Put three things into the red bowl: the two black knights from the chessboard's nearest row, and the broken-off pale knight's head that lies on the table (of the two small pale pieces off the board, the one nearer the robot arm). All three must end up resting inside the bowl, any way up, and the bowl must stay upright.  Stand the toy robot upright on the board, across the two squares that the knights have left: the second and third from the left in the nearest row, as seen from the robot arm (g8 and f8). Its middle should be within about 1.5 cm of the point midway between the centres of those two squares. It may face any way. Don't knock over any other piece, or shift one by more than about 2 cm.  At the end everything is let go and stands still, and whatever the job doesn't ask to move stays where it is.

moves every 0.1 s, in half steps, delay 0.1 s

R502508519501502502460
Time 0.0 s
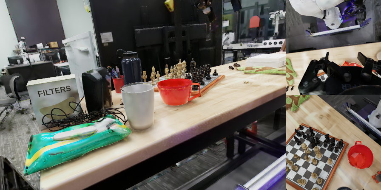C517 R562490379530594486410523464087e622431303

R504518538502504503460
R506536576505508506460
R510550608506512508460
R513564637509518511466
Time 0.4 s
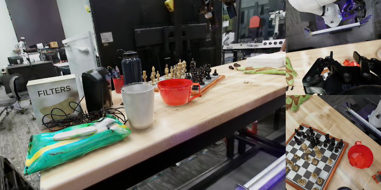C517 R562493386527596488408522467056e621430306

R515570653508520514475
R515574660509522515485
R516574662511522517494
R516574662512522516500
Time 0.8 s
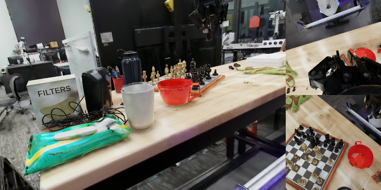C517 R563504409517598490403515480031e616427315

R515572660513522517500
R514572661512522516500
R514570661512522516500
R510564654511520514500
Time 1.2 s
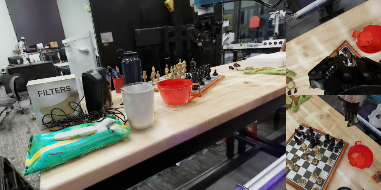C517 R565515429508600495401508491031e611424326

R507560649510518513500
R501546623506512511500
R499534600503510508500
R495516565502506506500
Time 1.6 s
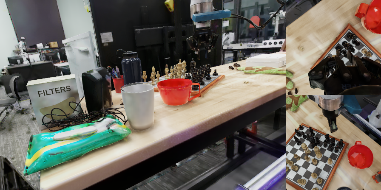C517 R567525449502600499400502500031e607424341

R495504539
R494494522
R495490514
R497490512
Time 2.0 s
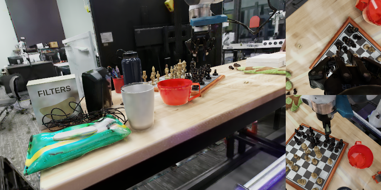C517 R567527453502600500400502501031e605425346

R497492510
R499494508
R502498506
R502500503
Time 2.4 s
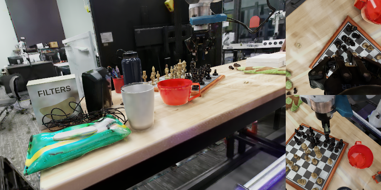C517 R567525454500600500400500502031e606425346

hold
hold
hold
hold
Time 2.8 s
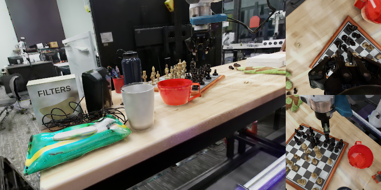C517 R567525454500600500400500502031e605425346

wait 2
R502516499
R506532498
R509552495
R511566491
R510562490
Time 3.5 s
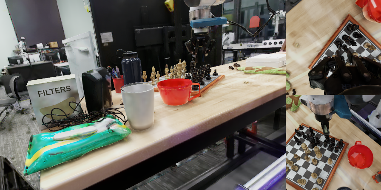C517 R567531455500600500400500502031e605425348

R505554491
R504540492
R504530492
R504520492
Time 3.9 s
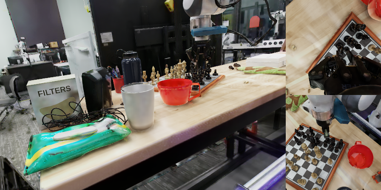C517 R568538455500600500400500502031e604426351

R504512492
R504506492
R504504492
R504502492
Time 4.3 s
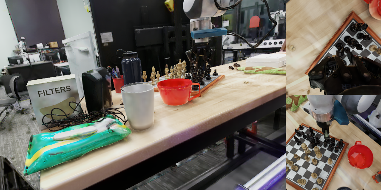C517 R568539455500600500400500502031e604426351

R504502492
R504500492
R502498493
R504496495
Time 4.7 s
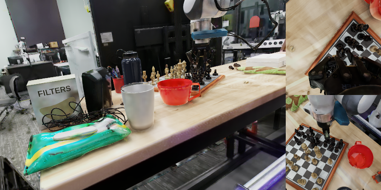C517 R568540454500600500400500502031e604426351

R502494496
R500494497
hold
hold
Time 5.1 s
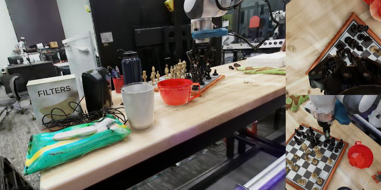C517 R568539454500600500400500502031e604426350

hold
hold
hold
R500502500500500500468
R500502500500500500468
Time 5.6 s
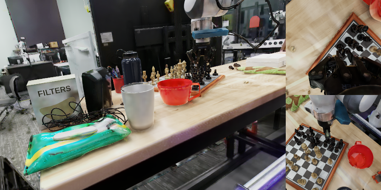C517 R568539454500600500400500502029e604426350

R500502500500500500471
R498502501500500500480
R498500501500500500488
R498500501500500500488
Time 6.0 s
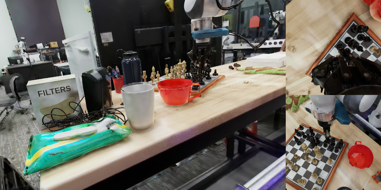C517 R568539453500600500400500502011e605426349

R498500501500500500488
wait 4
R498480504
R498460504
R504418499500494500490
R511382489499488498490
R527370459497480500490
R538372435497476500490
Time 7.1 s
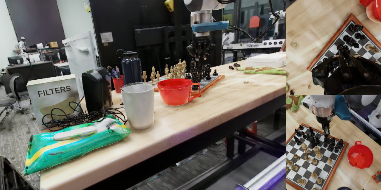C517 R568527454500600501400500497011e606425344

R501400410496472498490
R460424397497470500490
R407458393497464500490
R374482393496458498490
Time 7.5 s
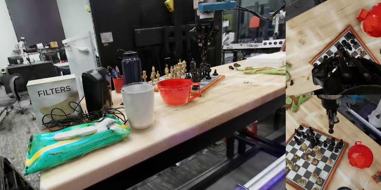C517 R565513443499600502402500482011e609424334

R360502398496456498490
R358516405496456498490
R369522416496460498490
R379526429497466500490
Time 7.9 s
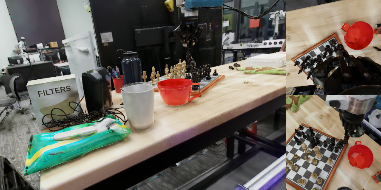C517 R545513430500600502407501462011e609424330

R404526451497474500490
R424524468497482500490
R453518486498490501490
R472508499
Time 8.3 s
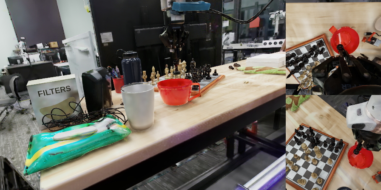C517 R531517420501600501414502449011e607424331

R484502505
R489498506
R489498506
R489498506
R491498505
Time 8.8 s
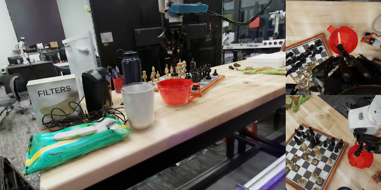C517 R529518420500600501414501448011e606424332

R494500505
R497500502
hold
hold
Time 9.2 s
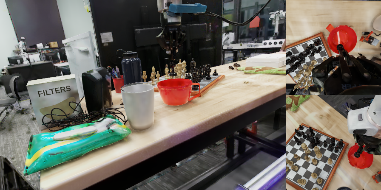C517 R528518421500600501414500448011e606424333

hold
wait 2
R506516498
R509534498
R510564497
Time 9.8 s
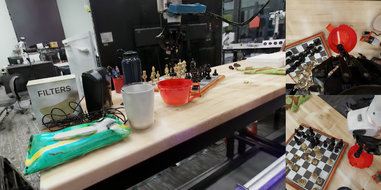C517 R528518421500600500414500448011e605424333

R509590498
R508604497
R506610498
R506592498
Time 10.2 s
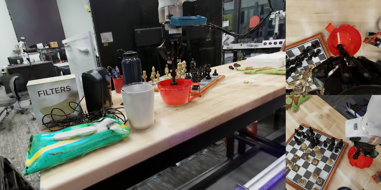C517 R529531421500600500414500449011e603424336

R506574498
R506550498
R506536501
R507522499
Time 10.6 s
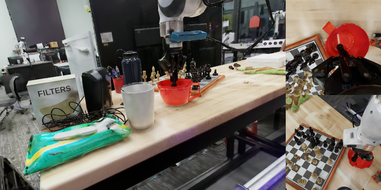C517 R529541421499600499414499449011e601425340

R507514499
R507508499
R507506499
R507506499
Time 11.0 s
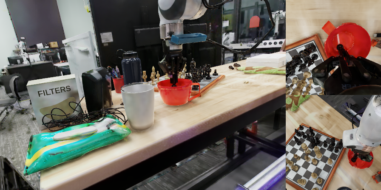C517 R529542421499600499414499449011e601425341

R509506498
R506504498
R504500499
R503496498
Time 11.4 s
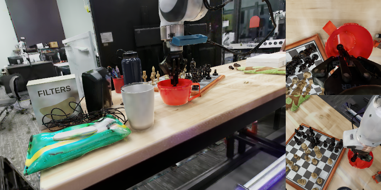C517 R529543421500600500415500448011e601425341

R502496499
R502496499
R500496497
hold
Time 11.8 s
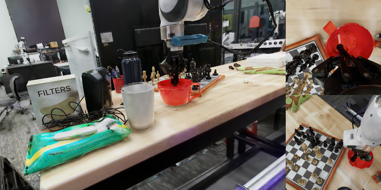C517 R530543421500600501414500448011e601425341

hold
hold
hold
hold
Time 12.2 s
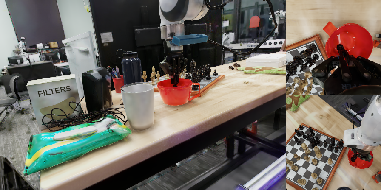C517 R530542421500600501414500449011e601425340

hold
R500500500497500500520
R500500500497500500520
R500500500497500500520
R500500500497500500512
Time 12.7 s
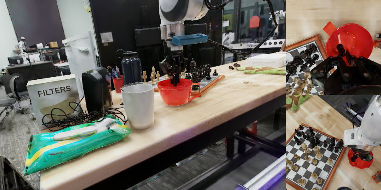C517 R530542421500600501414500449028e601425340

hold
hold
hold
hold
hold
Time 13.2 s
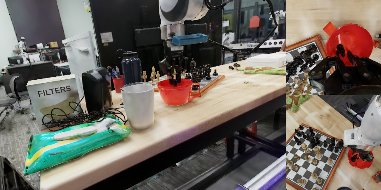C517 R530542420500600501414501449032e601425340

hold
hold
R496502501
R494482499
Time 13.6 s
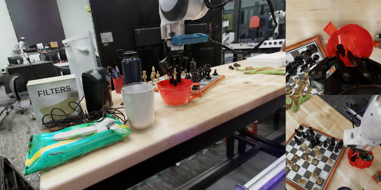C517 R530542421500600500414501449032e601425340

R492462496
R498432501501506502500
R508408507501512502500
R547412534503528500500
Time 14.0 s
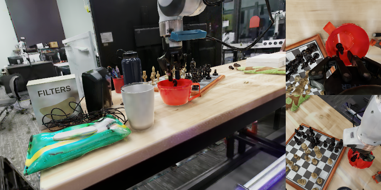C517 R529536421500600499413500450032e602425339

R581426562503542500500
R610456587503556500500
R626478600502564499500
R622500598502562499500
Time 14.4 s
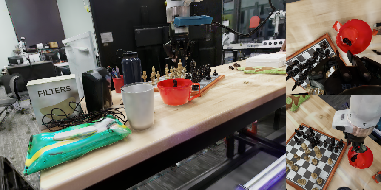C517 R542526432499600500404499472032e605424337

R609512592500556497500
R583516575502542496500
R562516561502532496500
R533512540504518495500
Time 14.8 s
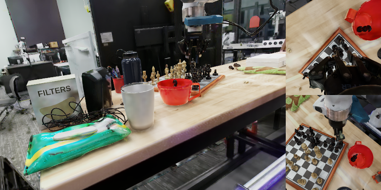C517 R556527443498600498400498494032e606424340

R515506526505510496500
R505504516505506496500
R504502512505504496500
R505502509505504496500
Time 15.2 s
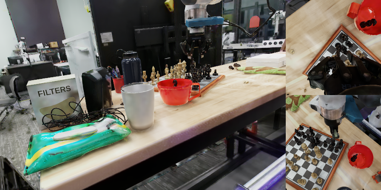C517 R559528445499600498400499500032e605425343

R505502509505502496500
R503502510
R501502507
R499502506
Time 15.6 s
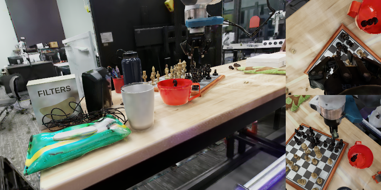C517 R559528446500600499400500501032e605425343

hold
hold
hold
hold
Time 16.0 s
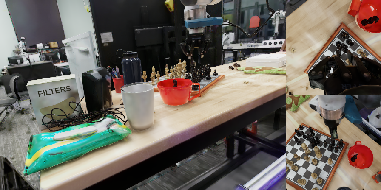C517 R559528447500600500400500501032e605425343

hold
R503518498
R503538498
R505552496
R504558495
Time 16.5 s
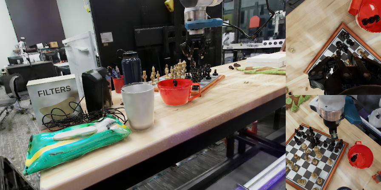C517 R559532447500600500400500501032e605425344

R504550495
R504540495
R502524496
R504512495
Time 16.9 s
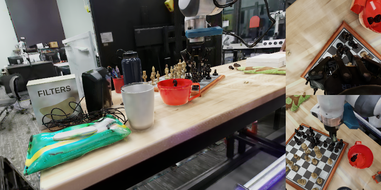C517 R559538447500600500400500501032e604425347

R504504495
R504502495
R504500495
R504500495
R504500495
R504500495
R502498496
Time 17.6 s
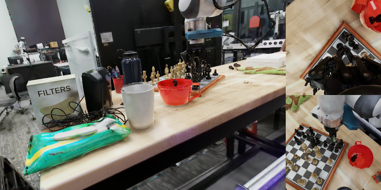C517 R559539447500600500400500501032e604425347

R502498496
R502496496
R500496497
hold
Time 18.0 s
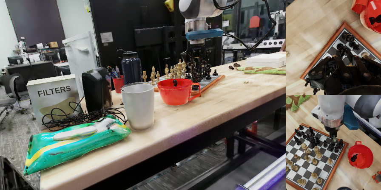C517 R560539447500600500400500501032e604425347

hold
hold
hold
hold
R500500500500500500468
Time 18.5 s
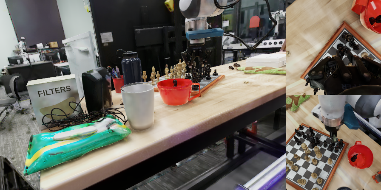C517 R560539446500600500400500501032e604425346

R500500500500500500468
R500500500500500500471
R500500500500500500480
R500500500500500500488
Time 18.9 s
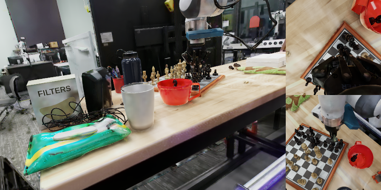C517 R560539446500600500400500501011e604425346

R500500500500500500489
R500500500500500500489
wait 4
R500480503
R498458504
R502416496500492500490
R509382485499484498490
R524370456497474500490
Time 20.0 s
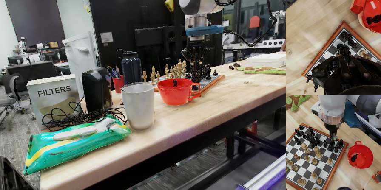C517 R560534447500600501400500500011e605425343

R536374429497468500490
R505406402497462500490
R469436385496458501490
R419476376496450501490
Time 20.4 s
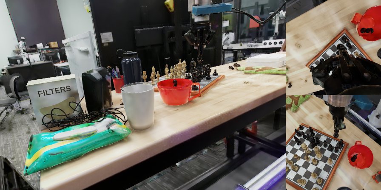C517 R561515437501600503401502483011e609424330

R382504377494446502490
R373518386494448502490
R376522399494452502490
R402518426494464502490
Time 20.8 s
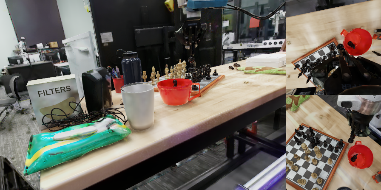C517 R544516420502600502409503459011e611425323

R423512446495474504490
R451508472495484506490
R469506489495490506490
R482504499495492506490
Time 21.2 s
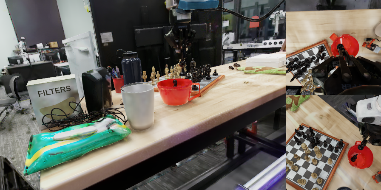C517 R536517413503600503413504451011e611425323

R484504499494494505490
R484504499494496505490
R484502499494496505490
R487502503495496504490
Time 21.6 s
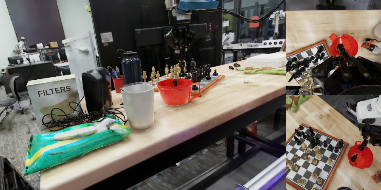C517 R535518412502600502414502450011e611425323

R490498503
R494496505
R495496504
R498496501
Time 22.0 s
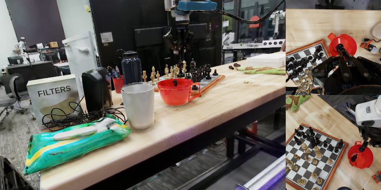C517 R534518413500600501414501448011e610425324

hold
hold
R502500496
R502500496
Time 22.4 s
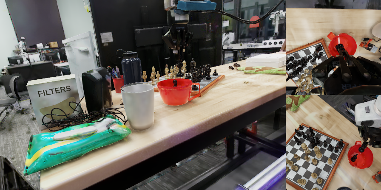C517 R534518413500600501414500448011e610424325

R503500498
R503500498
R503500498
R503500498
R503500498
R503518498
R504536499
R504566499
R501590502
R500604503
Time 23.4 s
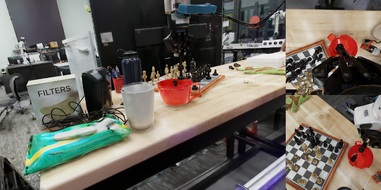C517 R535524413501600499414500448011e609424327

R498608504
R498592504
R497572502
R495552504507500502490
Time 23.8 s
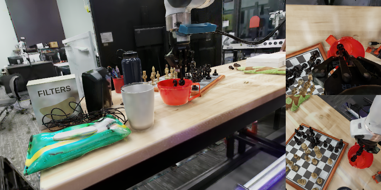C517 R535536412501600497414500449011e607424331

R495538504507500502490
R495522504507500502490
R497514502507500502490
R497508502507500502490
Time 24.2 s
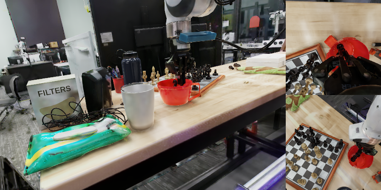C517 R535542413501600497414499449011e605424334

R497506502506500501490
R497506502506500501490
R497506502506500501490
R500506503
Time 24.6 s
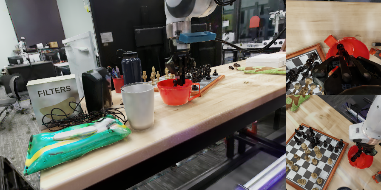C517 R534542413500600498414499448011e605424334

R501504502
R504502502
R505498504
R506498505
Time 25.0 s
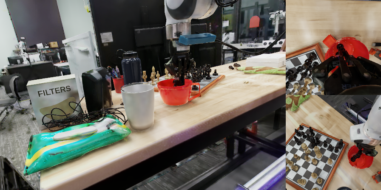C517 R534543412500600499414500448011e605424334

R505496504
R504496502
hold
hold
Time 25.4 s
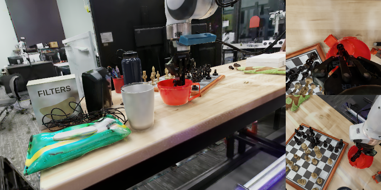C517 R534543413500600500414500449011e605424333

hold
hold
hold
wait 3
R500500497500500500540
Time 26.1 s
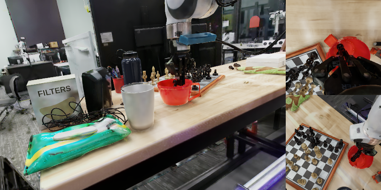C517 R534542413500600500414500449011e605424333

R500500500500500500540
R500500500500500500540
R500500500500500500533
R500500500500500500524
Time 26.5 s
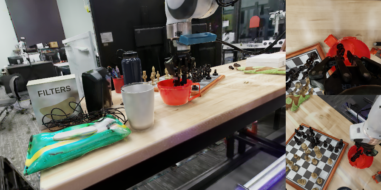C517 R534542413500600500414500449038e605424333

R500500500500500500515
R500500500500500500506
hold
hold
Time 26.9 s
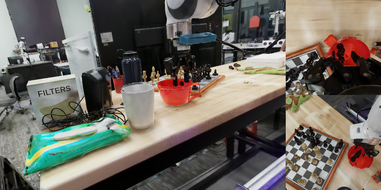C517 R534542413500600500414500449054e605424332

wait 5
R502478499
R503458498
R499432498500524500500
R492414499500548500500
R470422503498568501500
R452440504496580501500
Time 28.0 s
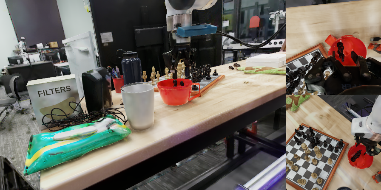C517 R534532413500600503406501465054e607424329

R440464504494586502500
R432480504494588502500
R431490505491590502500
R429496507490590503500
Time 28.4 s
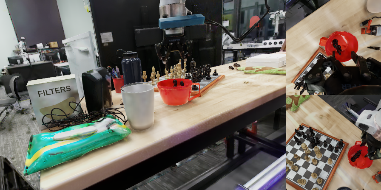C517 R528527413501600505400500503054e606424328

R429498509490590503500
R430498511490590503500
R430502511491590502500
R430506511491590502500
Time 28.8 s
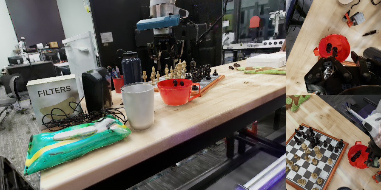C517 R519526414500600504415498553054e601425333

R427510511491588502500
R426512512493588501500
R425512515493582501500
R425512515493574501500
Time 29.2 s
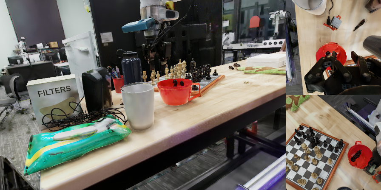C517 R510527414500600503447497585054e598425339

R443510514491550502500
R461508512491528502500
R476506508492512499500
R485504507493506498500
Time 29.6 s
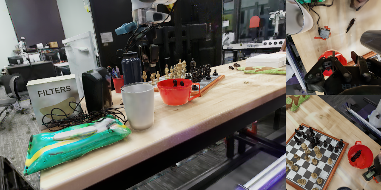C517 R504528416500600502466498594054e595426344

R488504504494502499500
R488504501494502499500
R490504500
R493504501
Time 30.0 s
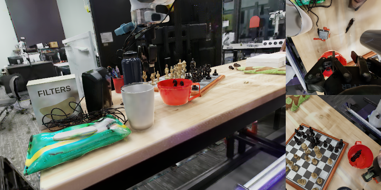C517 R503528416500600501467499594054e594426346

R496502501
hold
hold
hold
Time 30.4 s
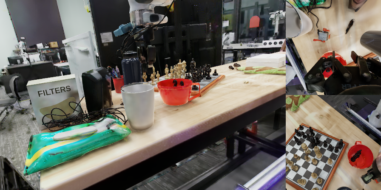C517 R503529416500600500467500594054e594427347

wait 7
R498500484500474500500
R492502471500450500500
R492502461500428500500
R491504456500416500500
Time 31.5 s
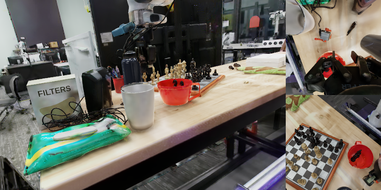C517 R501529414501600500451500587054e593427347

R494504456500412500500
R494506456500408500500
R495506458498408501500
R495506458498408501500
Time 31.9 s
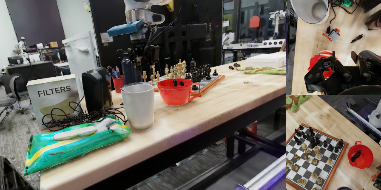C517 R499529409501600500418501558054e593426345

R494506456500408503500
R494504456500408503500
R490504452500408503500
R488502449500408503500
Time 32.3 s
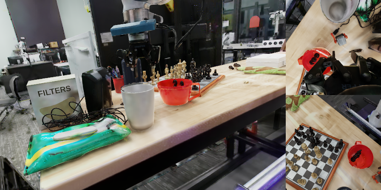C517 R498530403502600500401502516054e594426343

R488522451500428503500
R490540455500446503500
R495558474501468504500
R495566491501482504500
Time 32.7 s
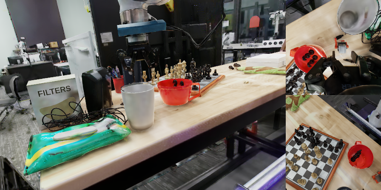C517 R497533396502600500401502486054e594426342

R496562501501490504500
R494554505501492504500
R491536507502492506500
R491524507504492505500
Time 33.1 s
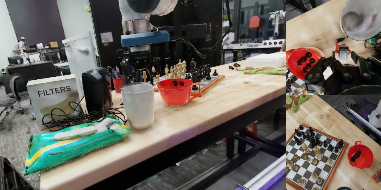C517 R498539395502600499401502484054e593426343

R491514507504494505500
R493510508502494503500
R492510506502494503500
R492510506502494503500
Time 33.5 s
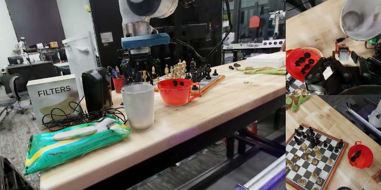C517 R497540395502600499401501483054e592427344

R495510506502496503500
R497508502
R498504501
hold
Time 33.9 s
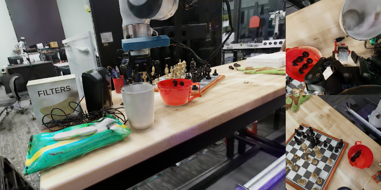C517 R497542396500600500402500481054e592427344

hold
hold
R501498502500500500460
R501498502500500500460
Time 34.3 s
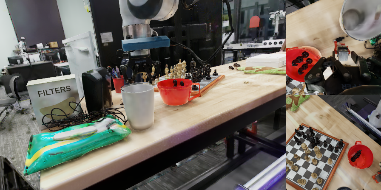C517 R496542396500600500402500481053e592427344

R500498500500500500460
R500498500500500500460
R500498500500500500461
R500498500500500500461
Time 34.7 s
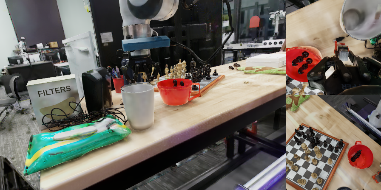C517 R497542396500600500402500481038e592427344

R500498500500500500461
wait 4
R499476498
R498452497
R505404504500502500490
R516364508
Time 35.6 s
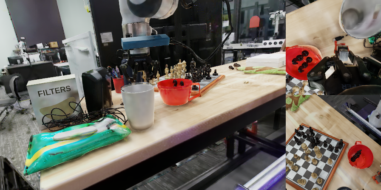C517 R496539397499600501402500481038e593426343

R545350536499506498490
R572350560497508500490
R606388585496508498490
R627424599494510499490
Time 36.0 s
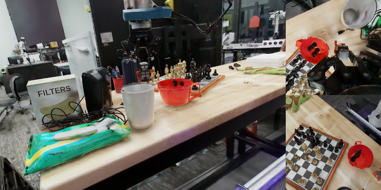C517 R504516406500600503401500484038e599425336

R640458602493510498490
R643478599492510499490
R643488594493508501490
R644492591493508501490
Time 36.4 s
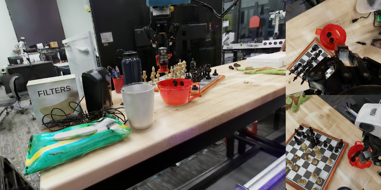C517 R522510422500600503401500488038e603424334

R646498587494508499490
R647504586494508499490
R652528579496508498490
R653550574498508497490
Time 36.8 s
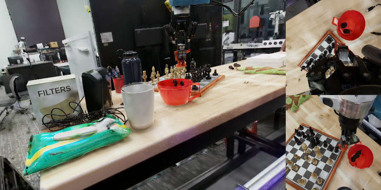C517 R547510440499600501400499493038e605424336

R634584553498506497490
R613612534499506498490
R575610512
R549598498
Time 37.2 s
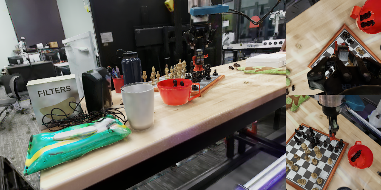C517 R566523447500600500400500497038e606424338

R525562493
R512532496
R507512499
R505504504
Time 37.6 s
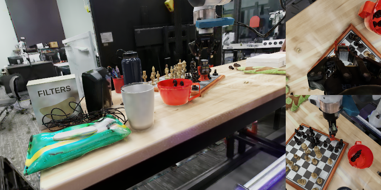C517 R569530446500600499400500497038e606424340

R504502502
R506502501
R506502501
R504502499
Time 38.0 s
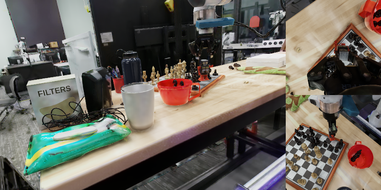C517 R569530446500600500400500497038e606424340

hold
hold
hold
hold
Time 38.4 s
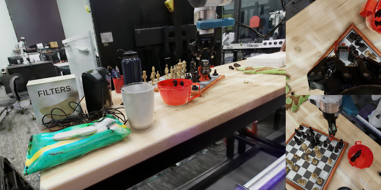C517 R569530446500600500400500497038e606424340

hold
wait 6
R486504508
R472508516
R469520519
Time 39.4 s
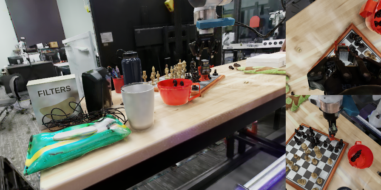C517 R569530446500600501400500496038e606424340

R470530523
R477534523
R482532522
R485526519
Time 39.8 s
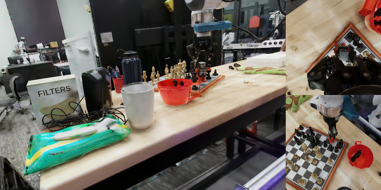C517 R566534447500600501400500495038e605424342

R483522518
R485514517
R487508515
R488506514
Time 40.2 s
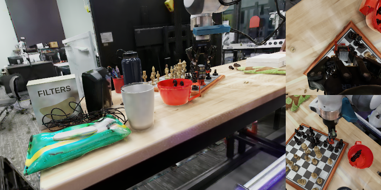C517 R566536448500600501400500495038e605425344

R490504513
R490504513
R490504513
R489504511
R491504507
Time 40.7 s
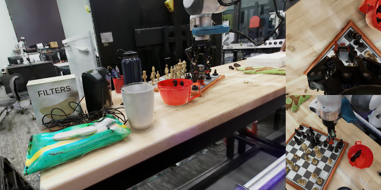C517 R565536449500600501400500497038e604425345

R494502502
hold
hold
R503498498
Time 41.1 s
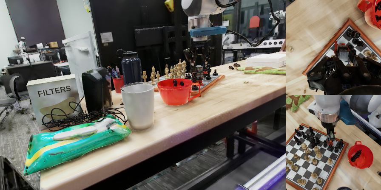C517 R564537450500600500400500497038e604425347

R505498496
R505498496
R505498496
R505498496
R504498495
R502498496
R502498496
R502498496
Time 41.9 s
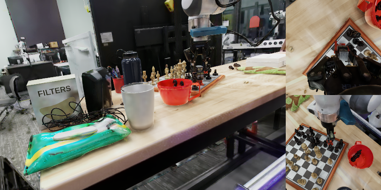C517 R564537449500600500400500497038e604425347

R500498497
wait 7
R502500499500500500514
R502500499500500500512
R502500499500500500512
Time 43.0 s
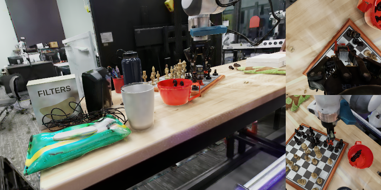C517 R564536449500600500400500497043e604425347

R502500499500500500506
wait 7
R497480500
R496458501
R501432502500502500500
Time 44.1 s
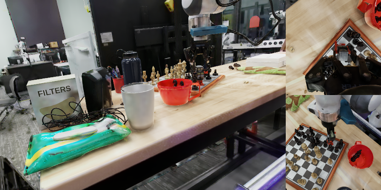C517 R564536449500600500400500497050e604425346

R506410505500504500500
R547430509501512502500
R585458512501518502500
R626494516498526501500
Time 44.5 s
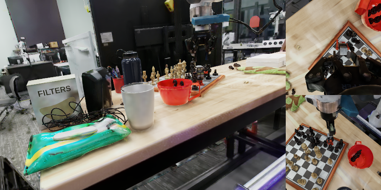C517 R568525449501600501400501500050e606424341

R652520516498532501500
R658544514498534501500
R655560517500536500500
R645574524503536500500
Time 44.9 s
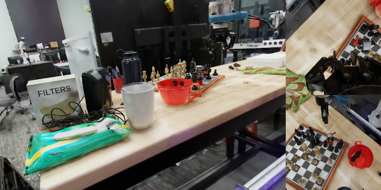C517 R594528451500600498402501520050e609424340

R637584530504536499500
R628586535504532499500
R621584538504530499500
R597570537502524499500
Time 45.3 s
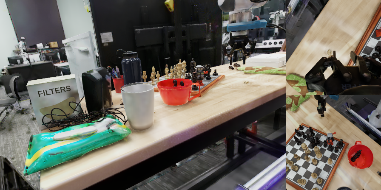C517 R615539452500600499407500536050e611425344

R574556534502518499500
R543536530503510498500
R520520530504504499500
R508508527
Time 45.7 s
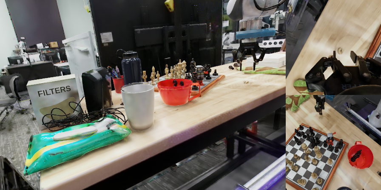C517 R623545453500600498410501543050e612425349

R505504526
R504504525
R504504525
R503506520
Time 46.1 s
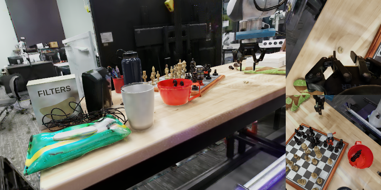C517 R624545455500600499410500543050e612425350

R504506515
R502506509
R499502506
hold
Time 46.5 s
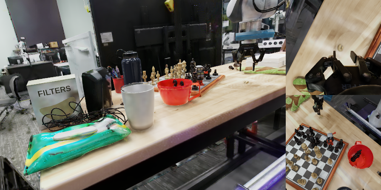C517 R625546457500600500410500543050e612426351

R496498498
R496498498
R498498497
R498498497
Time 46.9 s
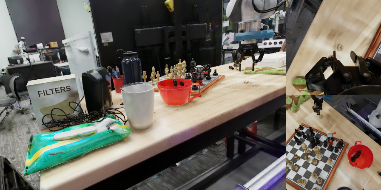C517 R624546457501600500410500543050e612426352

R498498497
R498498497
R498498497
R499498496
R501518494
R502538496
R504560495
R503578498
R503574498
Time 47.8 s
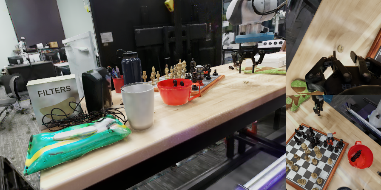C517 R624551456500600500410500543050e612426354

R503562500
R501546502
R501534502
R501522502
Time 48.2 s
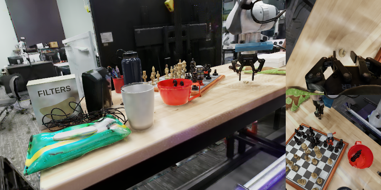C517 R624558456500600500410500543050e612428359

R500516500
R500510500
R500508500
R500508500
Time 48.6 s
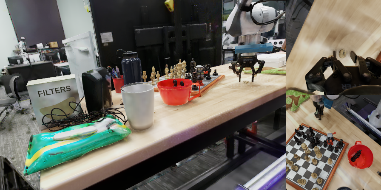C517 R625559457500600500410500543050e612428360

R500508500
R500508500
R499506498
hold
hold
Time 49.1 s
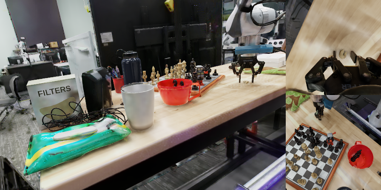C517 R625560456500600500410500543050e612428360

hold
hold
R500498500500502500460
R500498500500502500460
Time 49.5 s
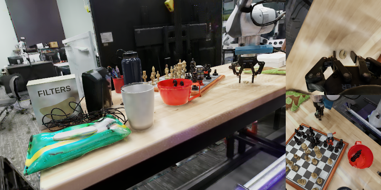C517 R625561456500600500410500543047e612428360

R500498500500500500460
R500498500500500500462
R500500500500500500471
R500500497499500498476
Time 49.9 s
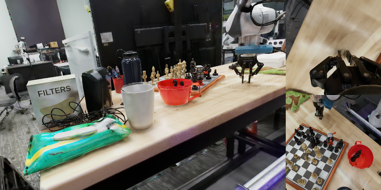C517 R624560457500600500410500543023e612428360

R500500497499500498476
R500500497499500498476
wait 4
R504478499
R508456501
R494426492500506500490
R478400484500510500490
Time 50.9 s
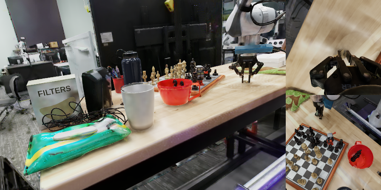C517 R624558457500600500409500543023e612427357

R439396457500514500490
R403402433500518500490
R373422414500522500490
R358438402499526498490
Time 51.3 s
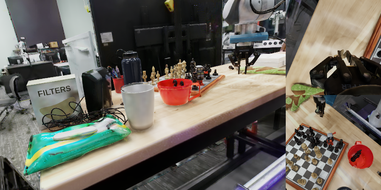C517 R615546453500600500412500548023e611425348

R356450402499528498490
R355456405499530498490
R356460412500532500490
R353462414501534502490
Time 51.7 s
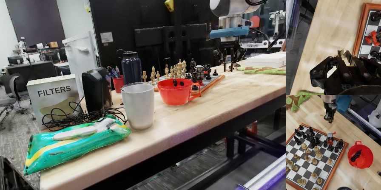C517 R589539439501600500420501560023e609424333

R352466420501536502490
R350468421500536503490
R350472424498534501490
R350474427498534501490
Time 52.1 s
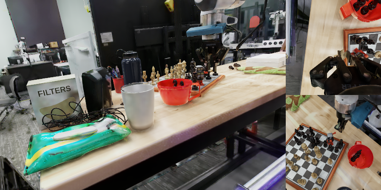C517 R565535428501600501430500572023e608424325

R348476431498532501490
R343476434497532502490
R348482444497528502490
R352490453494524502490
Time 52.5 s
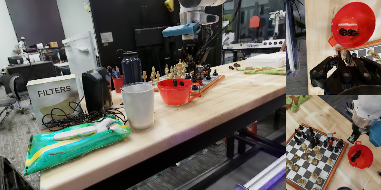C517 R543533417501600503441498581023e605425324

R379500467494520502490
R401508480491516502490
R437508493491512502490
R461504502492508503490
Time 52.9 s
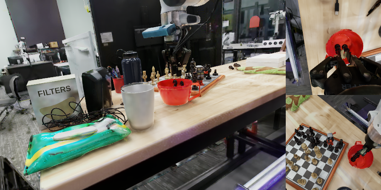C517 R529533412501600503446498584023e603425326

R478500507494506502490
R485496507
R486494505
R489492506
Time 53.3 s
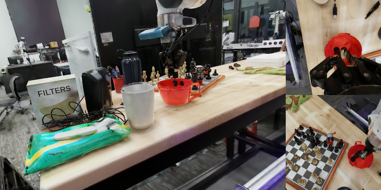C517 R526534412501600501448499585023e601425329

R491494505
R496496501
hold
hold
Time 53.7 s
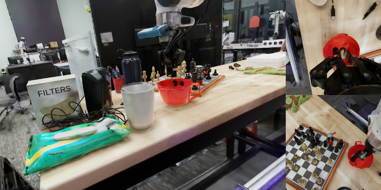C517 R525533413500600500449500586023e601425330

hold
hold
hold
hold
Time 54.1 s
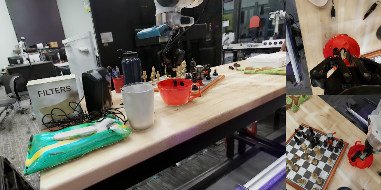C517 R525533412500600499449501586023e600425331

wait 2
R497522500
R494544499
R497580500
R498610504
R501612507
R502604509
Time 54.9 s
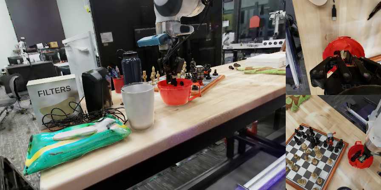C517 R525545411500600498449502586023e599425336

R500578510
R499556508506498501490
R499534508507498499490
R501520507507498499490
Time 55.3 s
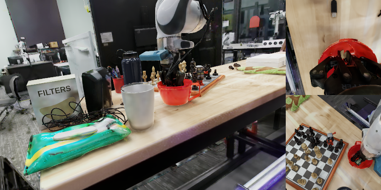C517 R525554412500600496450503586023e597426343

R499512506507498499490
R501508507508498501490
R501508507508498501490
R502508506508498501490
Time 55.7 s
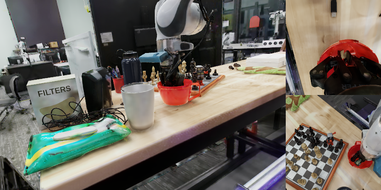C517 R524554412500600497449502586023e596426344

R502508503
R503506500
hold
hold
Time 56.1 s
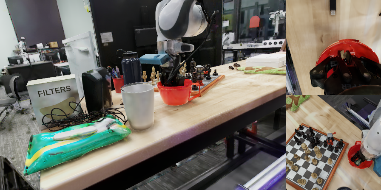C517 R525556412500600500449500586023e596426344

hold
hold
hold
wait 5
R500496500500500500514
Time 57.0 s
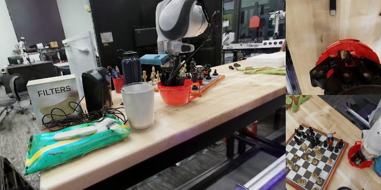C517 R525556412500600500449500586023e596426344

R500498500500500500508
R502498499499500498508
hold
hold
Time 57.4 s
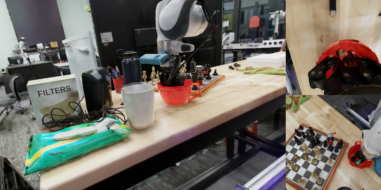C517 R525555412500600500449500586031e596426344

hold
hold
hold
hold
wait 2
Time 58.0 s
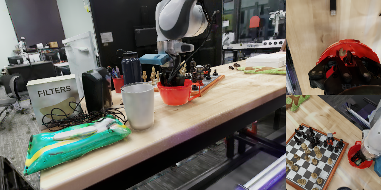C517 R525556412500600500449500586031e596426344

hold
R500474503
R498450504
R497408502
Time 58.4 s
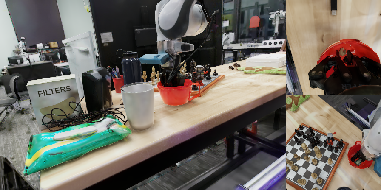C517 R525554412502600500449501586031e597426341

R497376500
R496354495
R497346492499496506500
R497370492499496506500
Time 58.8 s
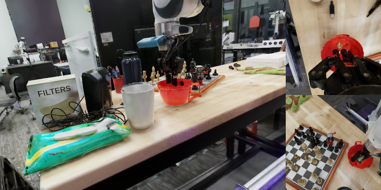C517 R525535413503600501450501587031e600425333

R497398492498496507500
R495444494496496505500
R494478495494494505500
R492498496494494505500
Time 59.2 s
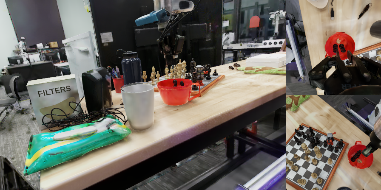C517 R526521413503600503451499587031e603425326

R490506497494494505500
R489506499494494505500
R489506499495496506500
R490506500495496504500
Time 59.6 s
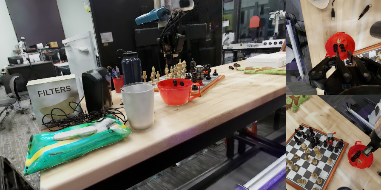C517 R526521412502600501450500586031e603425325

R494506502
R495504504
R495502504
R498500504
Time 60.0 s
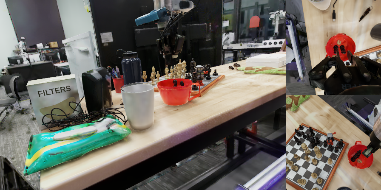C517 R525522412501600500448501586031e602425326

hold
hold
hold
hold
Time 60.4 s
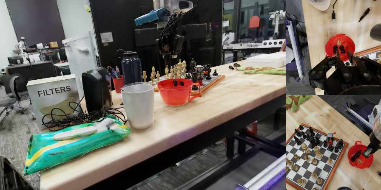C517 R525522412501600499448501586031e602425327

hold
hold
hold
hold
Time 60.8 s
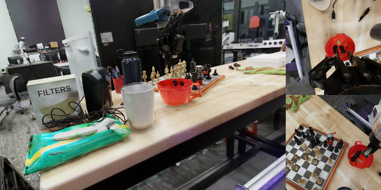C517 R525522412501600499449501586031e602425327

hold
hold
hold
hold
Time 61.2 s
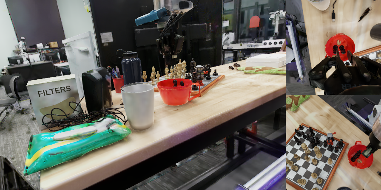C517 R525522412501600499449501586031e602425327

hold
hold
hold
hold
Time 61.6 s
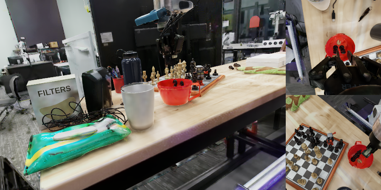C517 R525522412501600499449501586031e602425327

done
